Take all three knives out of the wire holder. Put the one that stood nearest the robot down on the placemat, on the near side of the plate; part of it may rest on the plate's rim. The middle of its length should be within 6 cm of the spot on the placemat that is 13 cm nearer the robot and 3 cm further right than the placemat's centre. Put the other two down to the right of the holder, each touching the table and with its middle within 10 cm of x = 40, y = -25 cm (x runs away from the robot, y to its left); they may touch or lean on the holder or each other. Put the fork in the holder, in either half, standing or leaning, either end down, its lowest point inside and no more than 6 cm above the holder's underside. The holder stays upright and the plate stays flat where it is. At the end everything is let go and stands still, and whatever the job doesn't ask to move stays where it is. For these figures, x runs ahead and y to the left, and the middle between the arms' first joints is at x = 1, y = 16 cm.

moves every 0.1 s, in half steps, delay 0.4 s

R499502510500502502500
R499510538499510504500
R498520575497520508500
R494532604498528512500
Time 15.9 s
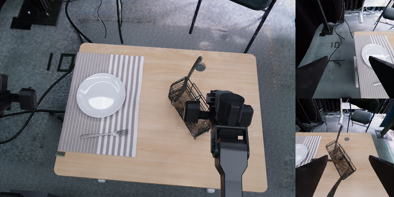C566 R549696338502564577600503495087 L396700352508565576600499491086

R486546621500532514500
R477560626502534516500
R470570619504534514500
R468570603506530511500
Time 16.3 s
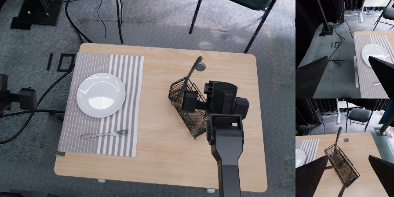C566 R548700351508565575598508483086 L396700352508565576600499491086

R470558579505524509500
R482538547505516505500
R492514517502506502500
R501502504
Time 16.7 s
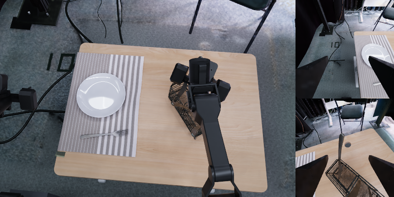C566 R543715375519565573591516461086 L396700352508565576600499491086

hold
hold
hold
hold
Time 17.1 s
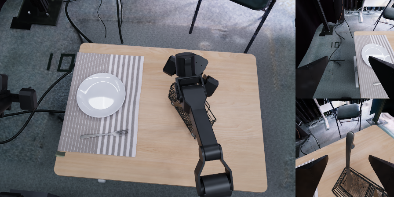C566 R541720381523565573587519456086 L396700352508565576600499490086

R501504506500500500477
R506508513500500500477
R506510517500500500479
R506510517
R506510515500502502481
R506510515500502502494
R508508515500502502483
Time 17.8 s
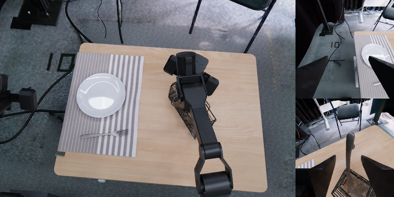C566 R542721383523565573587519455060 L396700352508565576600499491086

R506510515500500500495
R503506510502500500467
R501502504502500500477
R500500500500500500485
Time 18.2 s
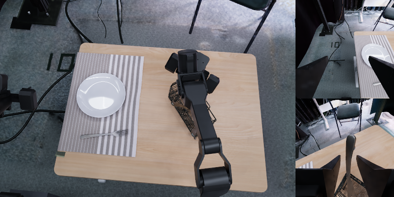C566 R543723386523565573587520455034 L396700352508565576600499491086

R500500500498500500493
R500498500500500500493
R500496500502500500493
R505484493504502501493
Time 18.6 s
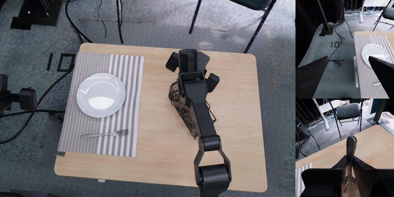C566 R543724387523564573587520455008 L396700352508565576600499491086

R513468488508504501493
R530458498501506510493
R544460512489508520493
R530432512495500511493
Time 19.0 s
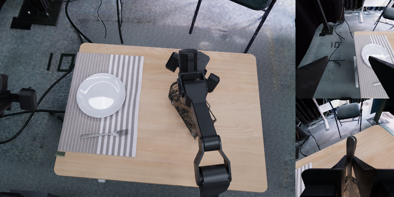C566 R543724387523564573587520455008 L396700352508565576600499491086

R509412505505492495493
R496402501511488488493
R500404500511488488493
R502406498510488486493
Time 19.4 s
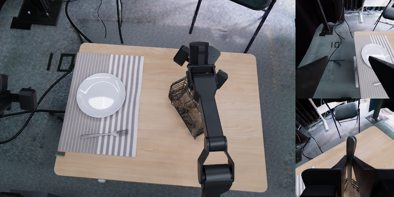C566 R550714387521568571583527450008 L396700352508565576600499491086

R500406498510490486493
R535420489510496486493
R570436482508502487493
R592444479508506487493
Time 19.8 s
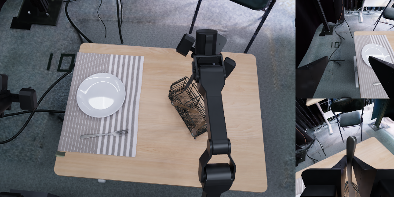C566 R550694388519560578589523461008 L396700352508565576600499491086

R586440480511506488493
R551462487507504493493
R516486496
hold
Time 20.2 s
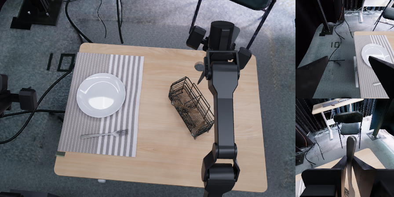C566 R561681386524553581591517462008 L396700352508565576600499491086

hold
R504498499
hold
hold
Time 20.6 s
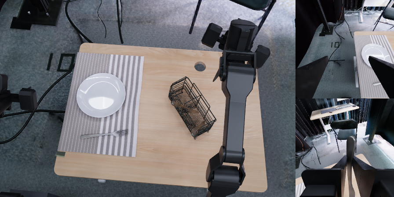C566 R567676385526550583591515462008 L396700352508565576600499491086

hold
hold
R519546504486500500493
R563664502448500501493
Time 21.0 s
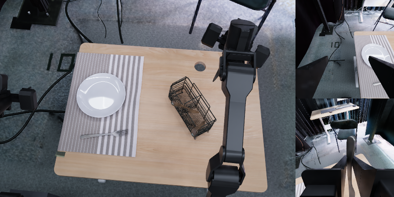C566 R567676385527550583591515461008 L396700352508565576600499491086

R611798473404500509493
R579722471429500510493
R579736425422498523493
R579768368408498537493
R558700393431500529493
R530652393444500530493
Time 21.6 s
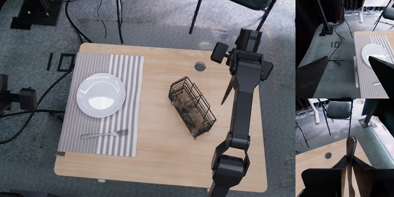C566 R584720379523584549590500457008 L396700352508565576600499491086

R512590422463498525493
R511562444476500519493
R500518482493500505493
R497494505
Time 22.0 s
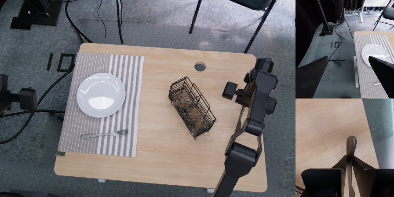C566 R593754360505599510591500458008 L396700352508565576600499491086

hold
hold
hold
hold
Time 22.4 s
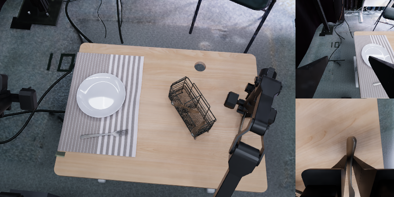C566 R594763352496600498591502458008 L396700352508565576600499491086

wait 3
R500508502
R498516502
R498518500
R500516498
R500510500498500500514
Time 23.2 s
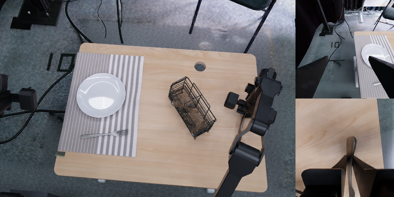C566 R595763351496600498591502458008 L396700352508565576600499491086

R500506500498500500514
R500500500500500500526
R500496498500500500510
R500470498500502500522
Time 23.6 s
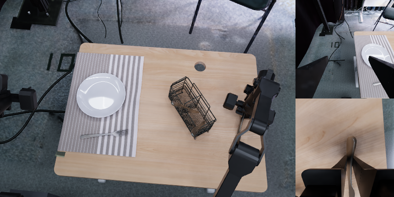C566 R595766351496600497591502458009 L396700352508565576600499491086

R500444498500502500514
R486426490503514506507
R471422482508526513500
R454426474508534517500
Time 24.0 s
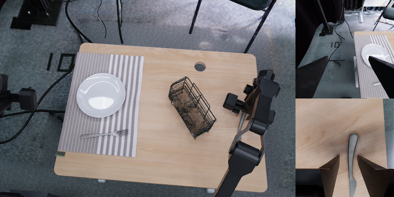C566 R595764352496600498591502458044 L396700352508565576600499491086

R445434469508534517500
R441440466506534515500
R439442464508534515500
R437444464508534515500
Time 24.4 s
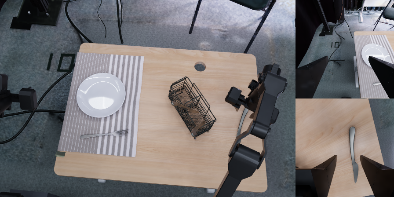C566 R590748349490599502583510445050 L396700352508565576600499491086

R435444464508534517500
R434446462508534517500
R434448462508534515500
R461470477503520510500
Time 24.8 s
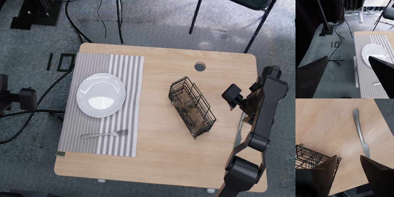C566 R578736342482598510566520427050 L396700352508565576600499491086

R487490494501506504500
hold
hold
hold
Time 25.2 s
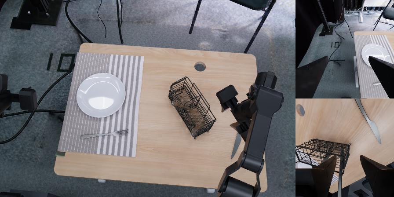C566 R566725336476595519546529416050 L396700352508565576600499491086

hold
L505504503498502500500
L519512509493510505500
L543524518487520510500
L566538523480530515500
L584552527474536518500
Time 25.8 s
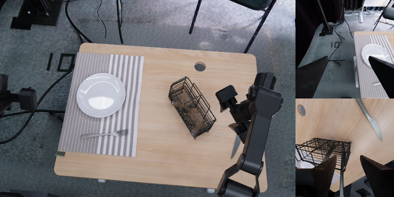C566 R567726336476595519547528416050 L396700352508565575600499490086

L602564524471544522500
L619578516469552526500
L630586505468558529500
L636596492466562531500
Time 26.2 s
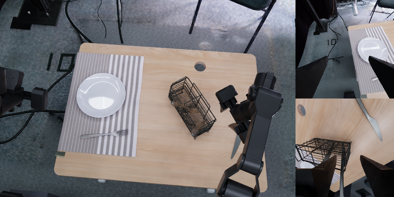C566 R567726336476595519547528416050 L409708356515576564596505471086

L636604477466562533500
L634608462468562533500
L624606449472562530500
L611602441474560530500
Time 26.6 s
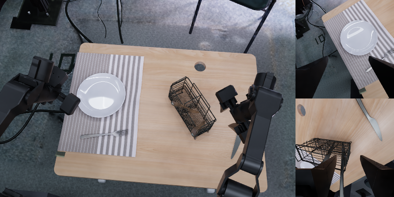C566 R567726336476595519547528416050 L434726357519591537575510435086

L596596434475556528500
L578586437479548523500
L561572441482538519500
L540552456490528514500
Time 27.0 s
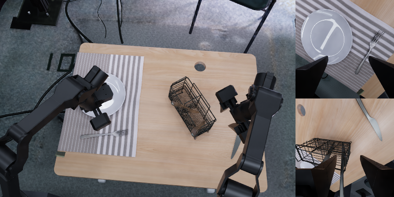C566 R567726336476595519547528416050 L460748346509599509538505408086

L523530473493518509500
L509512491499508504500
hold
hold
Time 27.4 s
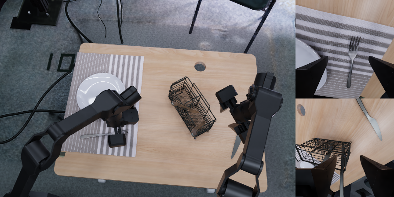C566 R567726336476595519547528416050 L472763334496600496511496401086

hold
hold
hold
hold
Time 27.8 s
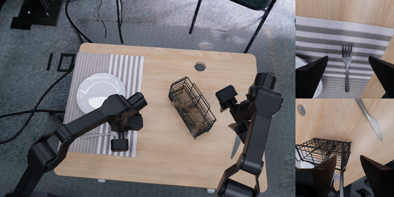C566 R567726336476595519547528416050 L473764333494600495508495400086

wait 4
L498502502500498500460
L494504503500496500460
L494506503500496500469
L494508503500498498491
L494506503500498500508
L498506502
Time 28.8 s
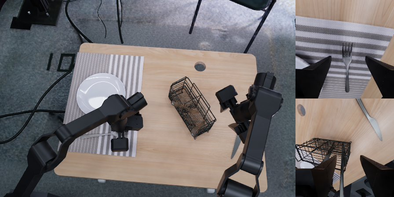C566 R567726336476595519547528416050 L473765333494600495508495400050

L500508500
L498512500
L498508500
L500506500
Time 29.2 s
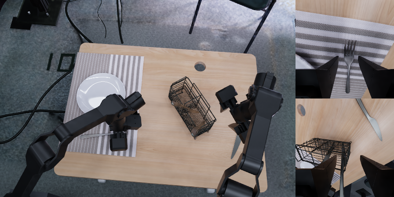C566 R567726336476595519547528416050 L472766334495600495510496401041

L502508500
L500510500
L500508500
L500508500
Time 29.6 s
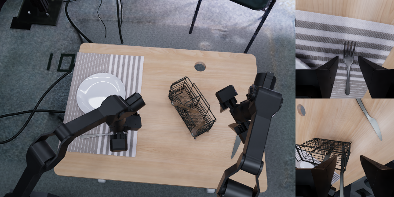C566 R567726336476595519547528416050 L472767333495600495510496401041

L500510498
L500500500
L500500500
hold
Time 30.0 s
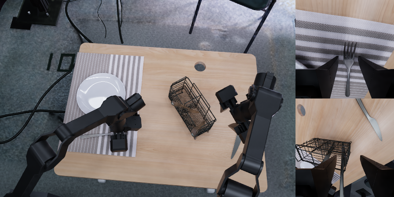C566 R567726336476595519547528416050 L472768334495600495510496401041

hold
hold
L500500500
L500496500
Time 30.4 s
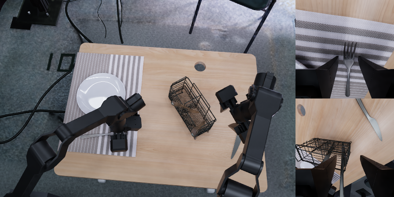C566 R567726336476595519547528416050 L472768334494600495510496401041

L500496500502500500460
L500500500500500500460
L500500500500500500474
L500498500500500500481
L500498498500500500481
L500498500500500498481
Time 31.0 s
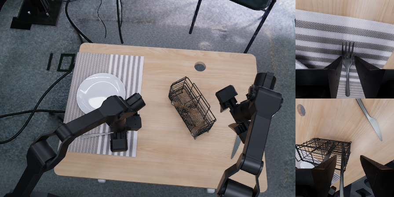C566 R567726336476595519547528416050 L472768334494600496510496401020

L498474498
L495448497
L486430490509494489490
L474428485515486480490
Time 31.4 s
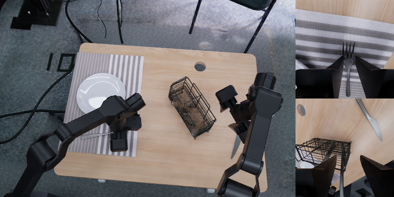C566 R567726336476595519547528416050 L471768334494600495510496401020

L463436481519484473490
L454440476521484473490
L448444473521484473490
L448446473519484473490
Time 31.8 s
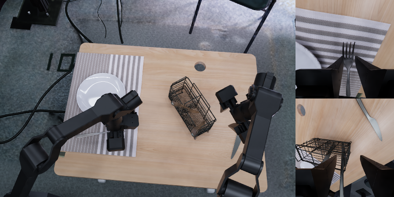C566 R567726336476595519547528416050 L469756332501600501514500401020

L448448471519484473490
L446448471521484473490
L444450471521484473490
L443450469519484473490
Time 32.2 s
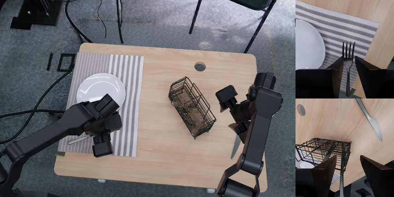C566 R567726336476595519547528416050 L460744327518597516526510404020

L441452468519484473490
L443452467521484473490
L467472480512490484490
L489490495503496494490
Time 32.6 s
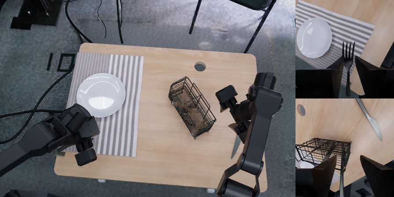C566 R567726336476595519547528416050 L449733321533589531539517410020

hold
hold
hold
hold
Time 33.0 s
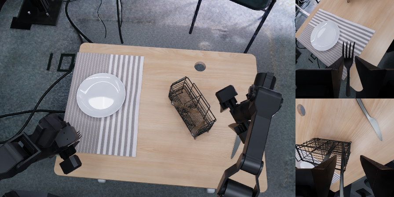C566 R567726336476595519547528416050 L442727318540581542549520415020

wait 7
R466484486501498504500
R392450450502496512500
R341428413503492520500
R367442413500492518500
R441478453499496508500
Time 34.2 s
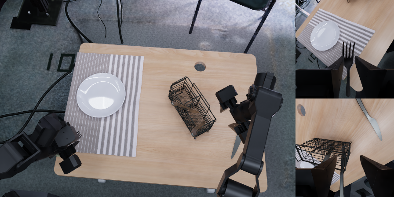C566 R565725335476595519547529417050 L442727318540581542549519415020

R489496491
hold
hold
hold
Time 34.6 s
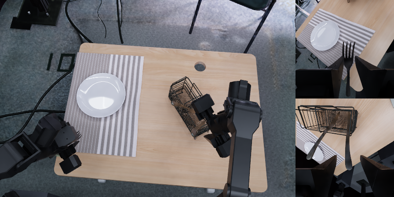C566 R541714321465592518547534419050 L442727318540581542549519415020

hold
R496510501500500500496
R492518503
R490522503500500500493
R490520503
R492520503500500500493
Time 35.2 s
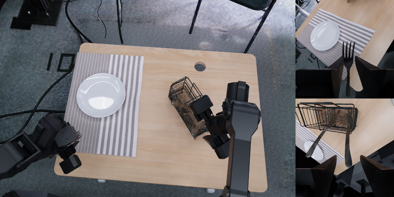C566 R541714322466592519547534419048 L442727318540581542549519415020

R493522505
R492522503500500500494
R490522503
R492522503500500500493
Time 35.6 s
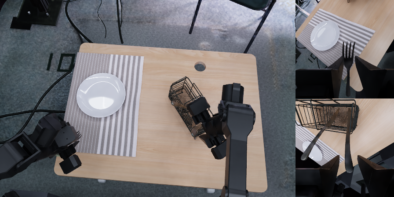C566 R539719322466592519548534419039 L442727318540581542549519415020

R492520503
R496512503500500500470
R498504502500500500475
R500502500500500500486
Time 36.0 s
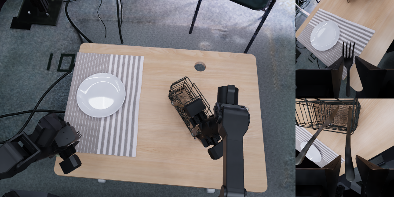C566 R538723323466592518548534419031 L442727318540581542549519415020

R502502500500500500490
R502502498500500500490
R502500498498500500490
R494486503496502501490
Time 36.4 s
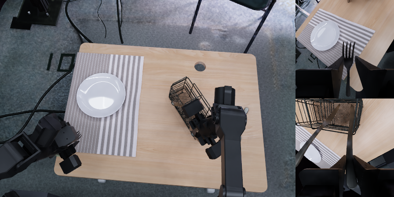C566 R537724324466592519548535419012 L442727318540581542549519415020

R489472510492504501490
R475460497505504491490
R463458481520502481490
R465458466532502486490
R473458461538502495490
R475460461540500499490
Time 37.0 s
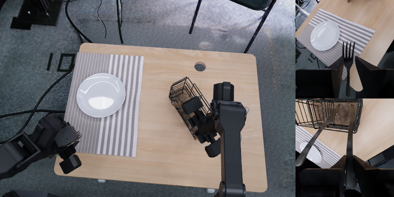C566 R535720324467593517547532418011 L442727318540581542549519415020

R475462463540498497490
R477464465540500497490
R475464467540500499490
R477460483527486494490
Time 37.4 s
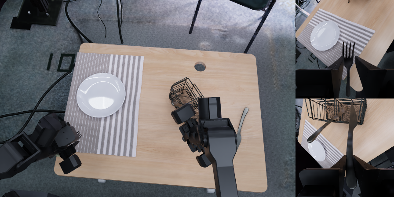C566 R528712316475588540549547427011 L442727318540581542549519415020

R478454499515472488490
R473452508510464485490
R467458509510464485490
R463462507510464485490
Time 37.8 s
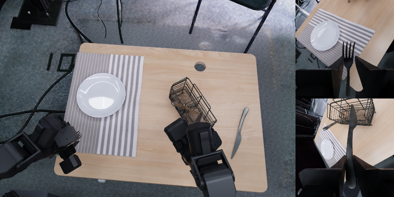C566 R524705310476577559552562441011 L442727318540581542549519415020

R461462509510464486490
R459464510508464487490
R459464510508464485490
R459464510510464485490
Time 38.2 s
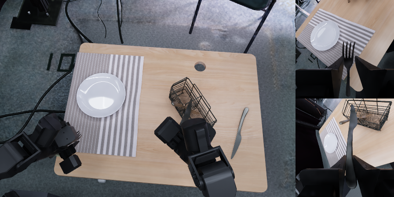C566 R517697312470576557571558461011 L442727318540581542549519415020

R459464510510464486490
R475480505507478493490
R492492501502492498490
hold
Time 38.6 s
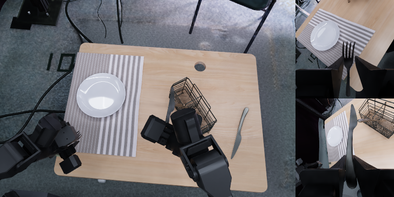C566 R509690314463577553584552484011 L442727318540581542549519415020

hold
hold
hold
R496500503502498500490
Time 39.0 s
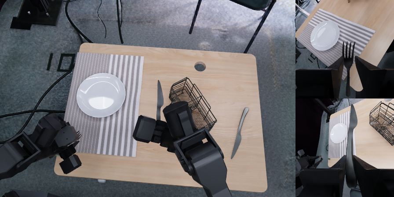C566 R506688314461577550587549493011 L442727318540581542549519415020

R487510512504494497490
R477524525505488495490
R467538537507480491490
R456552544509476489490
R448564547511472488490
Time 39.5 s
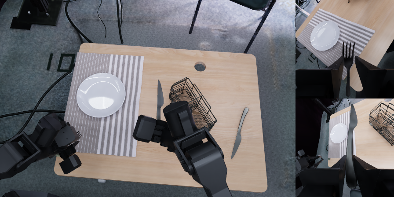C566 R505688315460576551587549495011 L442727318540581542549520415020

R442576546513468488490
R437586545514464486490
R435596539514460484490
R438604531516458484490
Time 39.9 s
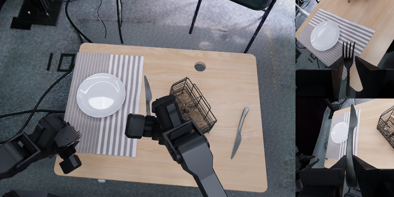C566 R496699323457576548589543512011 L442727318540581542549520415020

R438608520518458485490
R443612512518460485490
R450608503518460487490
R456606492518460487490
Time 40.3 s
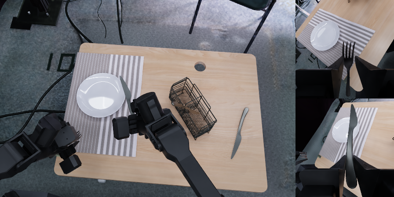C566 R484718330452576543586532540011 L442727318540581542549520415020

R464600485518462487490
R471592480517466490490
R478580475515470492490
R485568476513474492490
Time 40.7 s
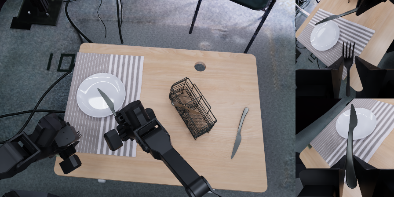C566 R474741330447576538573518566011 L442727318540581542549520415020

R489554477511478492490
R492538483507484495490
R497520490504490497490
R497508496
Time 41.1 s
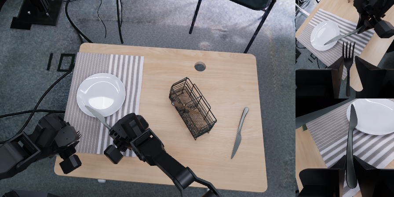C566 R470757325443575533557507582011 L442727318540581542549520415020

hold
hold
hold
hold
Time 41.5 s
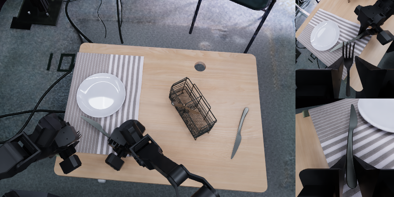C566 R469762323442575531550502586011 L442727318540581542549520415020

hold
R500508500
R500512502
R500514500
R500514498
R500508500500500502514
R500504500500500502511
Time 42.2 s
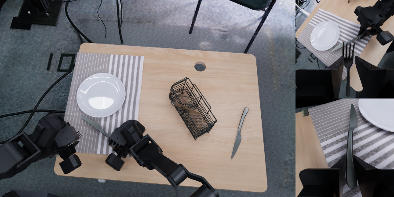C566 R469764323442575531550503587011 L442727318540581542549520415020

R502502500500500500523
R502498500500500498509
R500470498500500498523
R502446500500500500514
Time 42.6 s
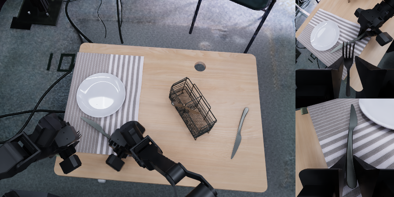C566 R468765323441574532550502587026 L442727318540581542549520415020

R537436505514506500506
R573442506526512498500
R590446508532514496500
R590446510530514496500
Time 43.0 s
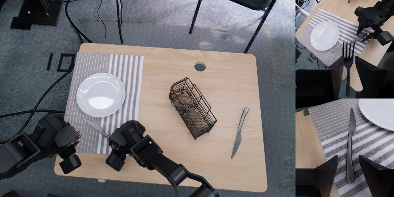C566 R469760323442575532550502587053 L442727318540581542549520415020

R590444510530514498500
R590444508532514498500
R590444508532514498500
R590444510532514496500
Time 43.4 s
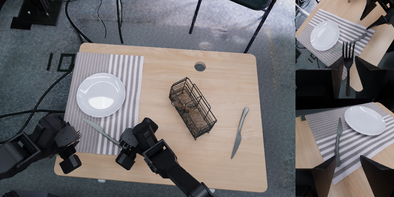C566 R484748324446568550557485581049 L442727318540581542549520415020

R592444508532514496500
R590444506532512498500
R590442506532512498500
R588442508532514498500
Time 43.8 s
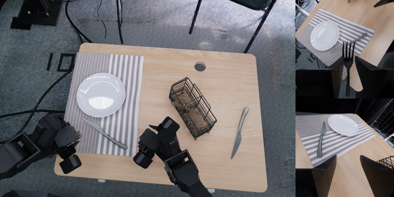C566 R502737327453555569564468570049 L442727318540581542549520415020

R588442508532514496500
R588442506532512496500
R553466503518506498500
R516490500506502499500
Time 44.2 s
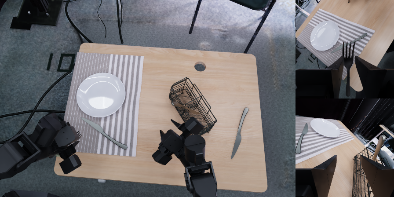C566 R520725329460539583569453555049 L442727318540581542549520415020

hold
hold
hold
hold
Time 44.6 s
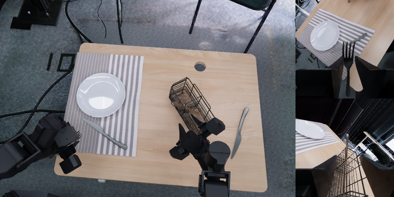C566 R531718330465527589571445545049 L442727318540581542549520415020

R497500510
R489504536500498500500
R477512556500496500500
R480514549
R491506523
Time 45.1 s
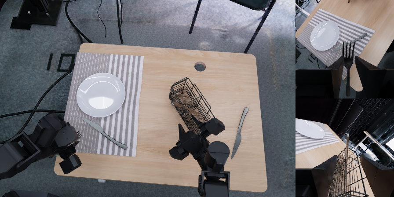C566 R531718331465527590571445545049 L442727318540581542549520415020

R499502506
hold
hold
hold
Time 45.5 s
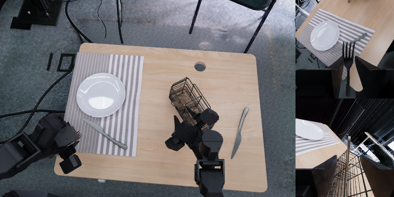C566 R527720339464527589570445545049 L442727318540581542549520415020

hold
R497500508500498502495
R494504517500500502495
R493504519500500502493
R491504519
R495506521498500502492
R493504521
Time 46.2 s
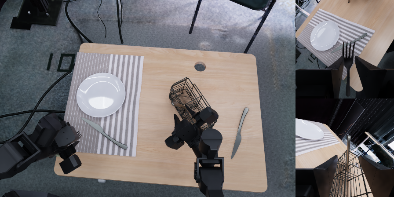C566 R527721340463527589570446546042 L442727318540581542549520415020

R493504519500500502493
R493506519
R495504511500500500470
R499500504500500500474
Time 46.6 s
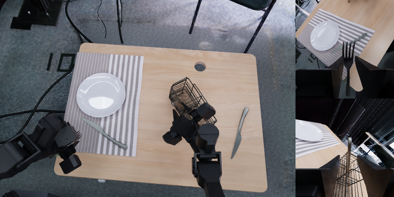C566 R525722345463527589571447546031 L442727318540581542549520415020

R500500500500500500485
hold
hold
hold
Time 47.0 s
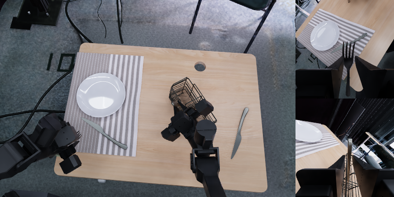C566 R524722347463527589571447546005 L442727318540581542549520415020

R503486490503498504496
R507470481505496507496
R490460471511494494496
R471456464515494480496
R476436485494496485496
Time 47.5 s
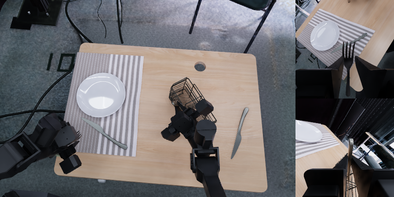C566 R525722346463526589571447546005 L442727318540581542549520415020

R489418512471500496496
R495406523462500503496
R495412523462500503496
R497420525460500503496
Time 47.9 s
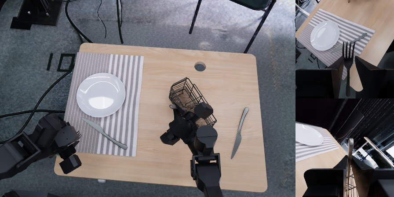C566 R521712342460525588565440546005 L442727318540581542549520415020

R495422525460500503496
R496448513461504507496
R498470502463508509496
R500480498463510509496
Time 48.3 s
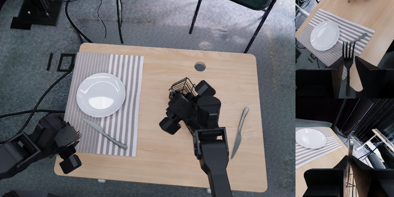C566 R521694347460548578567457560005 L442727318540581542549520415020

R501478496461508509496
R502484498476506505496
R500494498492502501496
hold
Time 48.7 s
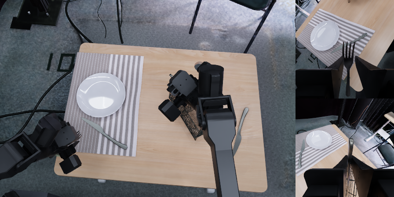C566 R520686349461565565572478566005 L442727318540581542549520415020

hold
hold
hold
R515504504496506503496
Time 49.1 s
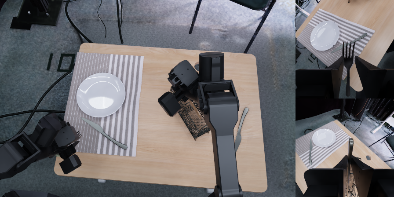C566 R520684348461571558574487566005 L442727318540581542549520415020

R554514515485524510496
R610530523472548518496
R652542520463568527496
R676548506458578532496
R680548490458582536496
R664542474464576535496
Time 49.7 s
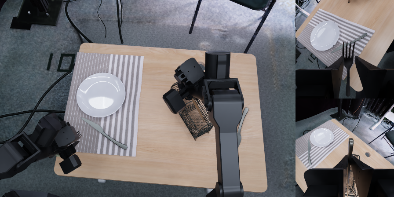C566 R531687351466574558584497554005 L442727318540581542549520415020

R631534470474564530496
R580522477484540518496
R533508489495516509496
R506502499
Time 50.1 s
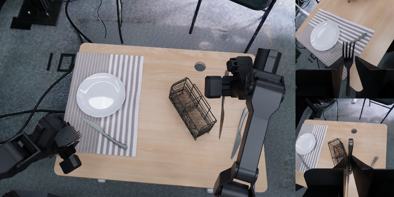C566 R567696350479584550597526497005 L442727318540581542549520415020

hold
hold
hold
R503528508492500501496
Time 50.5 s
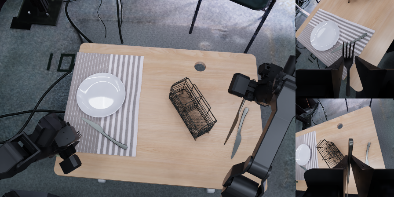C566 R577698347481585548592533479005 L442727318540581542549520415020

R511600525475500509496
R516688532456502516496
R511750521440502520496
R497760494438500520496
R488724471446500517496
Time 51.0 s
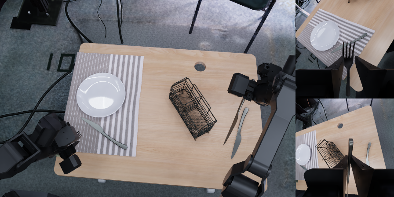C566 R577705349479588543592533477005 L442727318540581542549520415020

R486644470465500511496
R494558485486500504496
R498508498
hold
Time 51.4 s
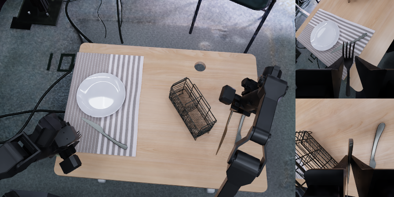C566 R577755349466594505587534464005 L442727318540581542549520415020

hold
hold
hold
R500508500
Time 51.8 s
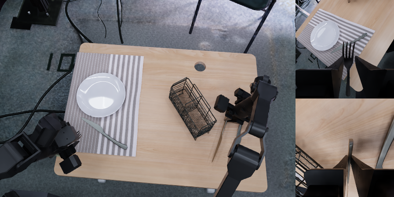C566 R576762347464593500586533462005 L442727318540581542549520415020

R500516500
R500518500
R502516502
R500510500500500500517
R500506500500500500517
R500496500498500500528
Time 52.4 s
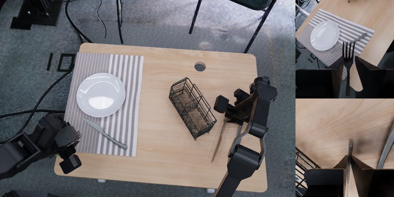C566 R576764347464593500586533462005 L442727318540581542549520415020

R500488500500500500510
R500468500500500500523
R500450498500500500514
R522434487509508489540
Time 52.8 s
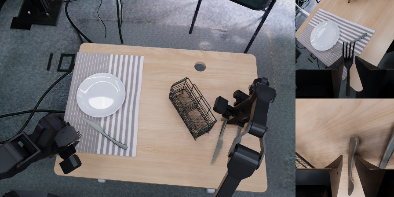C566 R576765347465594500586533462028 L442727318540581542549520415020

R543428472517516479534
R560432464521522475523
R563438461521522475500
R567442457521520475500
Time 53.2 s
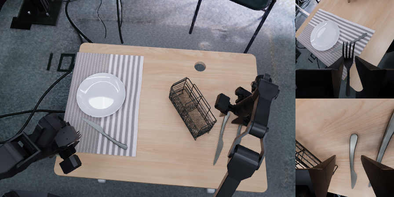C566 R577755346465594501586532461064 L442727318540581542549520415020

R568444454521520475500
R568442454521520475500
R567444455519520475500
R541466472512512484500
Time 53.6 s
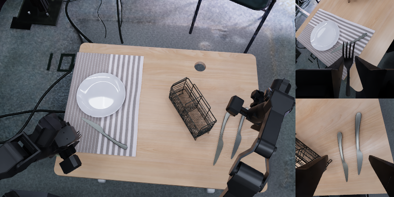C566 R590743338485597519585523452087 L442727318540581542549520415020

R513492490503504495500
hold
hold
hold
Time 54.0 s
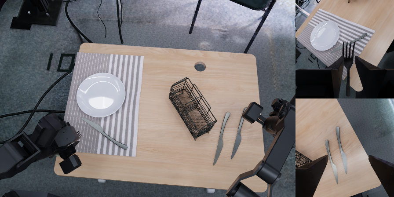C566 R602732330503595532581517444087 L442727318540581542549520415020

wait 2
L506496503502500498490
L521484519505498493490
L546468540510498486490
L570452557513496480490
L591440572517494474490
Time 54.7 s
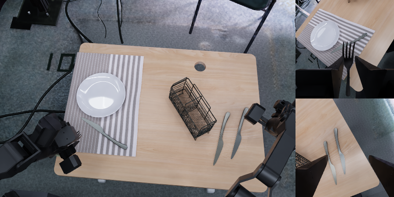C566 R602733330502595532581517444087 L442727318541581542549520415020

L606430582518492469490
L621426589519492463490
L631424591521492459490
L637424586520494455490
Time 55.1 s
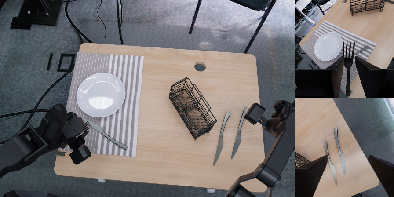C566 R602733330502595532581517444087 L455718329549571550553520418020

L638426582518494453490
L637434572518496451490
L631442561516498451490
L620452548514500452490
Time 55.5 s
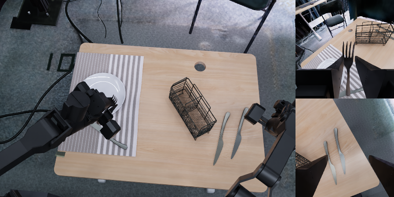C566 R602733330502595532581517444087 L481704348562548562563516424020

L604458538512500454490
L591470528510500456490
L575476516509502462490
L558486510506502469490
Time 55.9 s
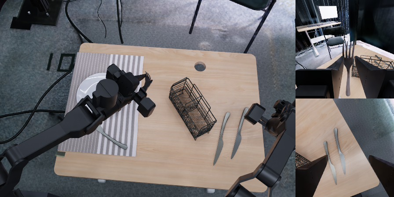C566 R602733330502595532581517444087 L508693361572519567568502426020

L541492505505502477490
L523494503502502488490
L508498501
hold
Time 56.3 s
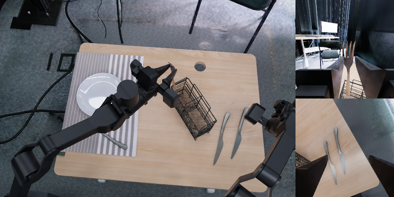C566 R602733330502595532581517444087 L524689366574495567566489426020

hold
hold
hold
hold
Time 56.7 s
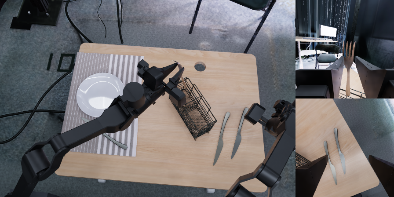C566 R602733330502595532581517444087 L527688366574490567565486426020

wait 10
L503508504
L511534505502500498490
L517566508501500494490
L519594509501502492490
L519610506501502492490
L514614502501502494490
L508602497501502494490
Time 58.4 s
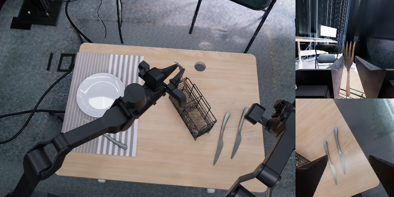C566 R602733330502595532581517444087 L528694367574488566565486425020

L501582496501502494490
L499550496
L498520498
hold
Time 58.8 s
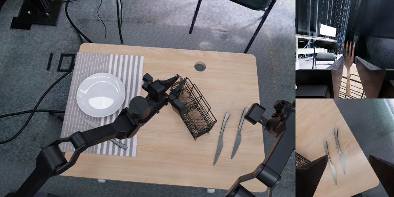C566 R602733330502595532581517444087 L531717367574484566564483425020

hold
hold
hold
hold
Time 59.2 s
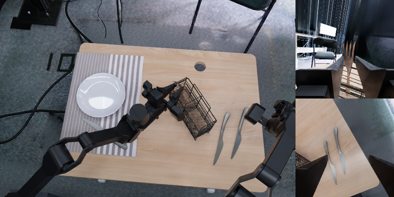C566 R602733330502595532581517444087 L530723367573483566563482425020

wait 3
L502506500500500500514
L502504500500500500511
L500502500500500500530
L500502502500500500516
L472480475500500500521
L445456451500500500509
L433442436500500500518
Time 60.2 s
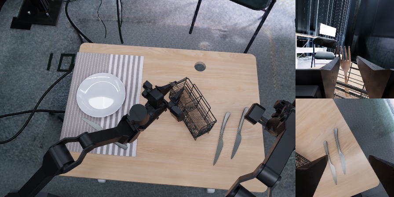C566 R602733330502595532581517444087 L530723367574482565563482424040

L431438437500498500510
L433444436500500500518
L433442438500500500510
L461466463500500500506
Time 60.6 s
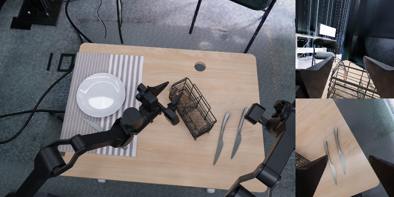C566 R602733330502595532581517444087 L522715359574482565562482424068

L486490488
L500504500
hold
hold
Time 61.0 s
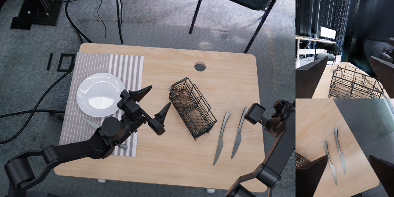C566 R602733330502595532581517444087 L511703347574481565562481424086

hold
hold
hold
hold
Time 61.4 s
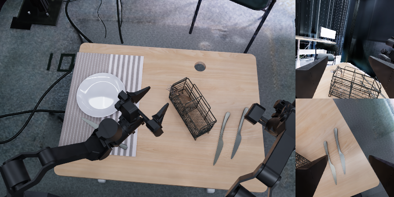C566 R602733330502595532581517444087 L510704347574482565562481424086

hold
hold
hold
hold
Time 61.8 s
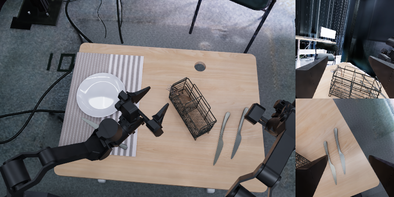C566 R602733330502595532581517444087 L511704347574482565562482424086

hold
hold
hold
hold
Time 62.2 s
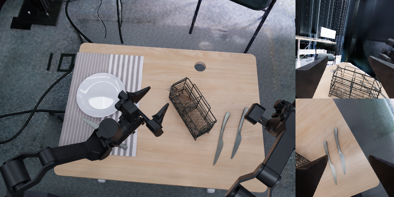C566 R602733330502595532581517444087 L511704347574482565562482424086

hold
hold
hold
hold
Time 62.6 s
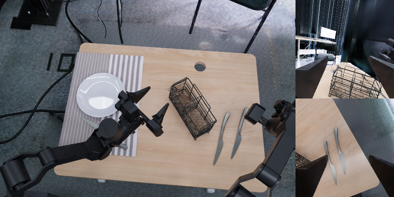C566 R602733330502595532581517444087 L511704347574482565562482424086

done
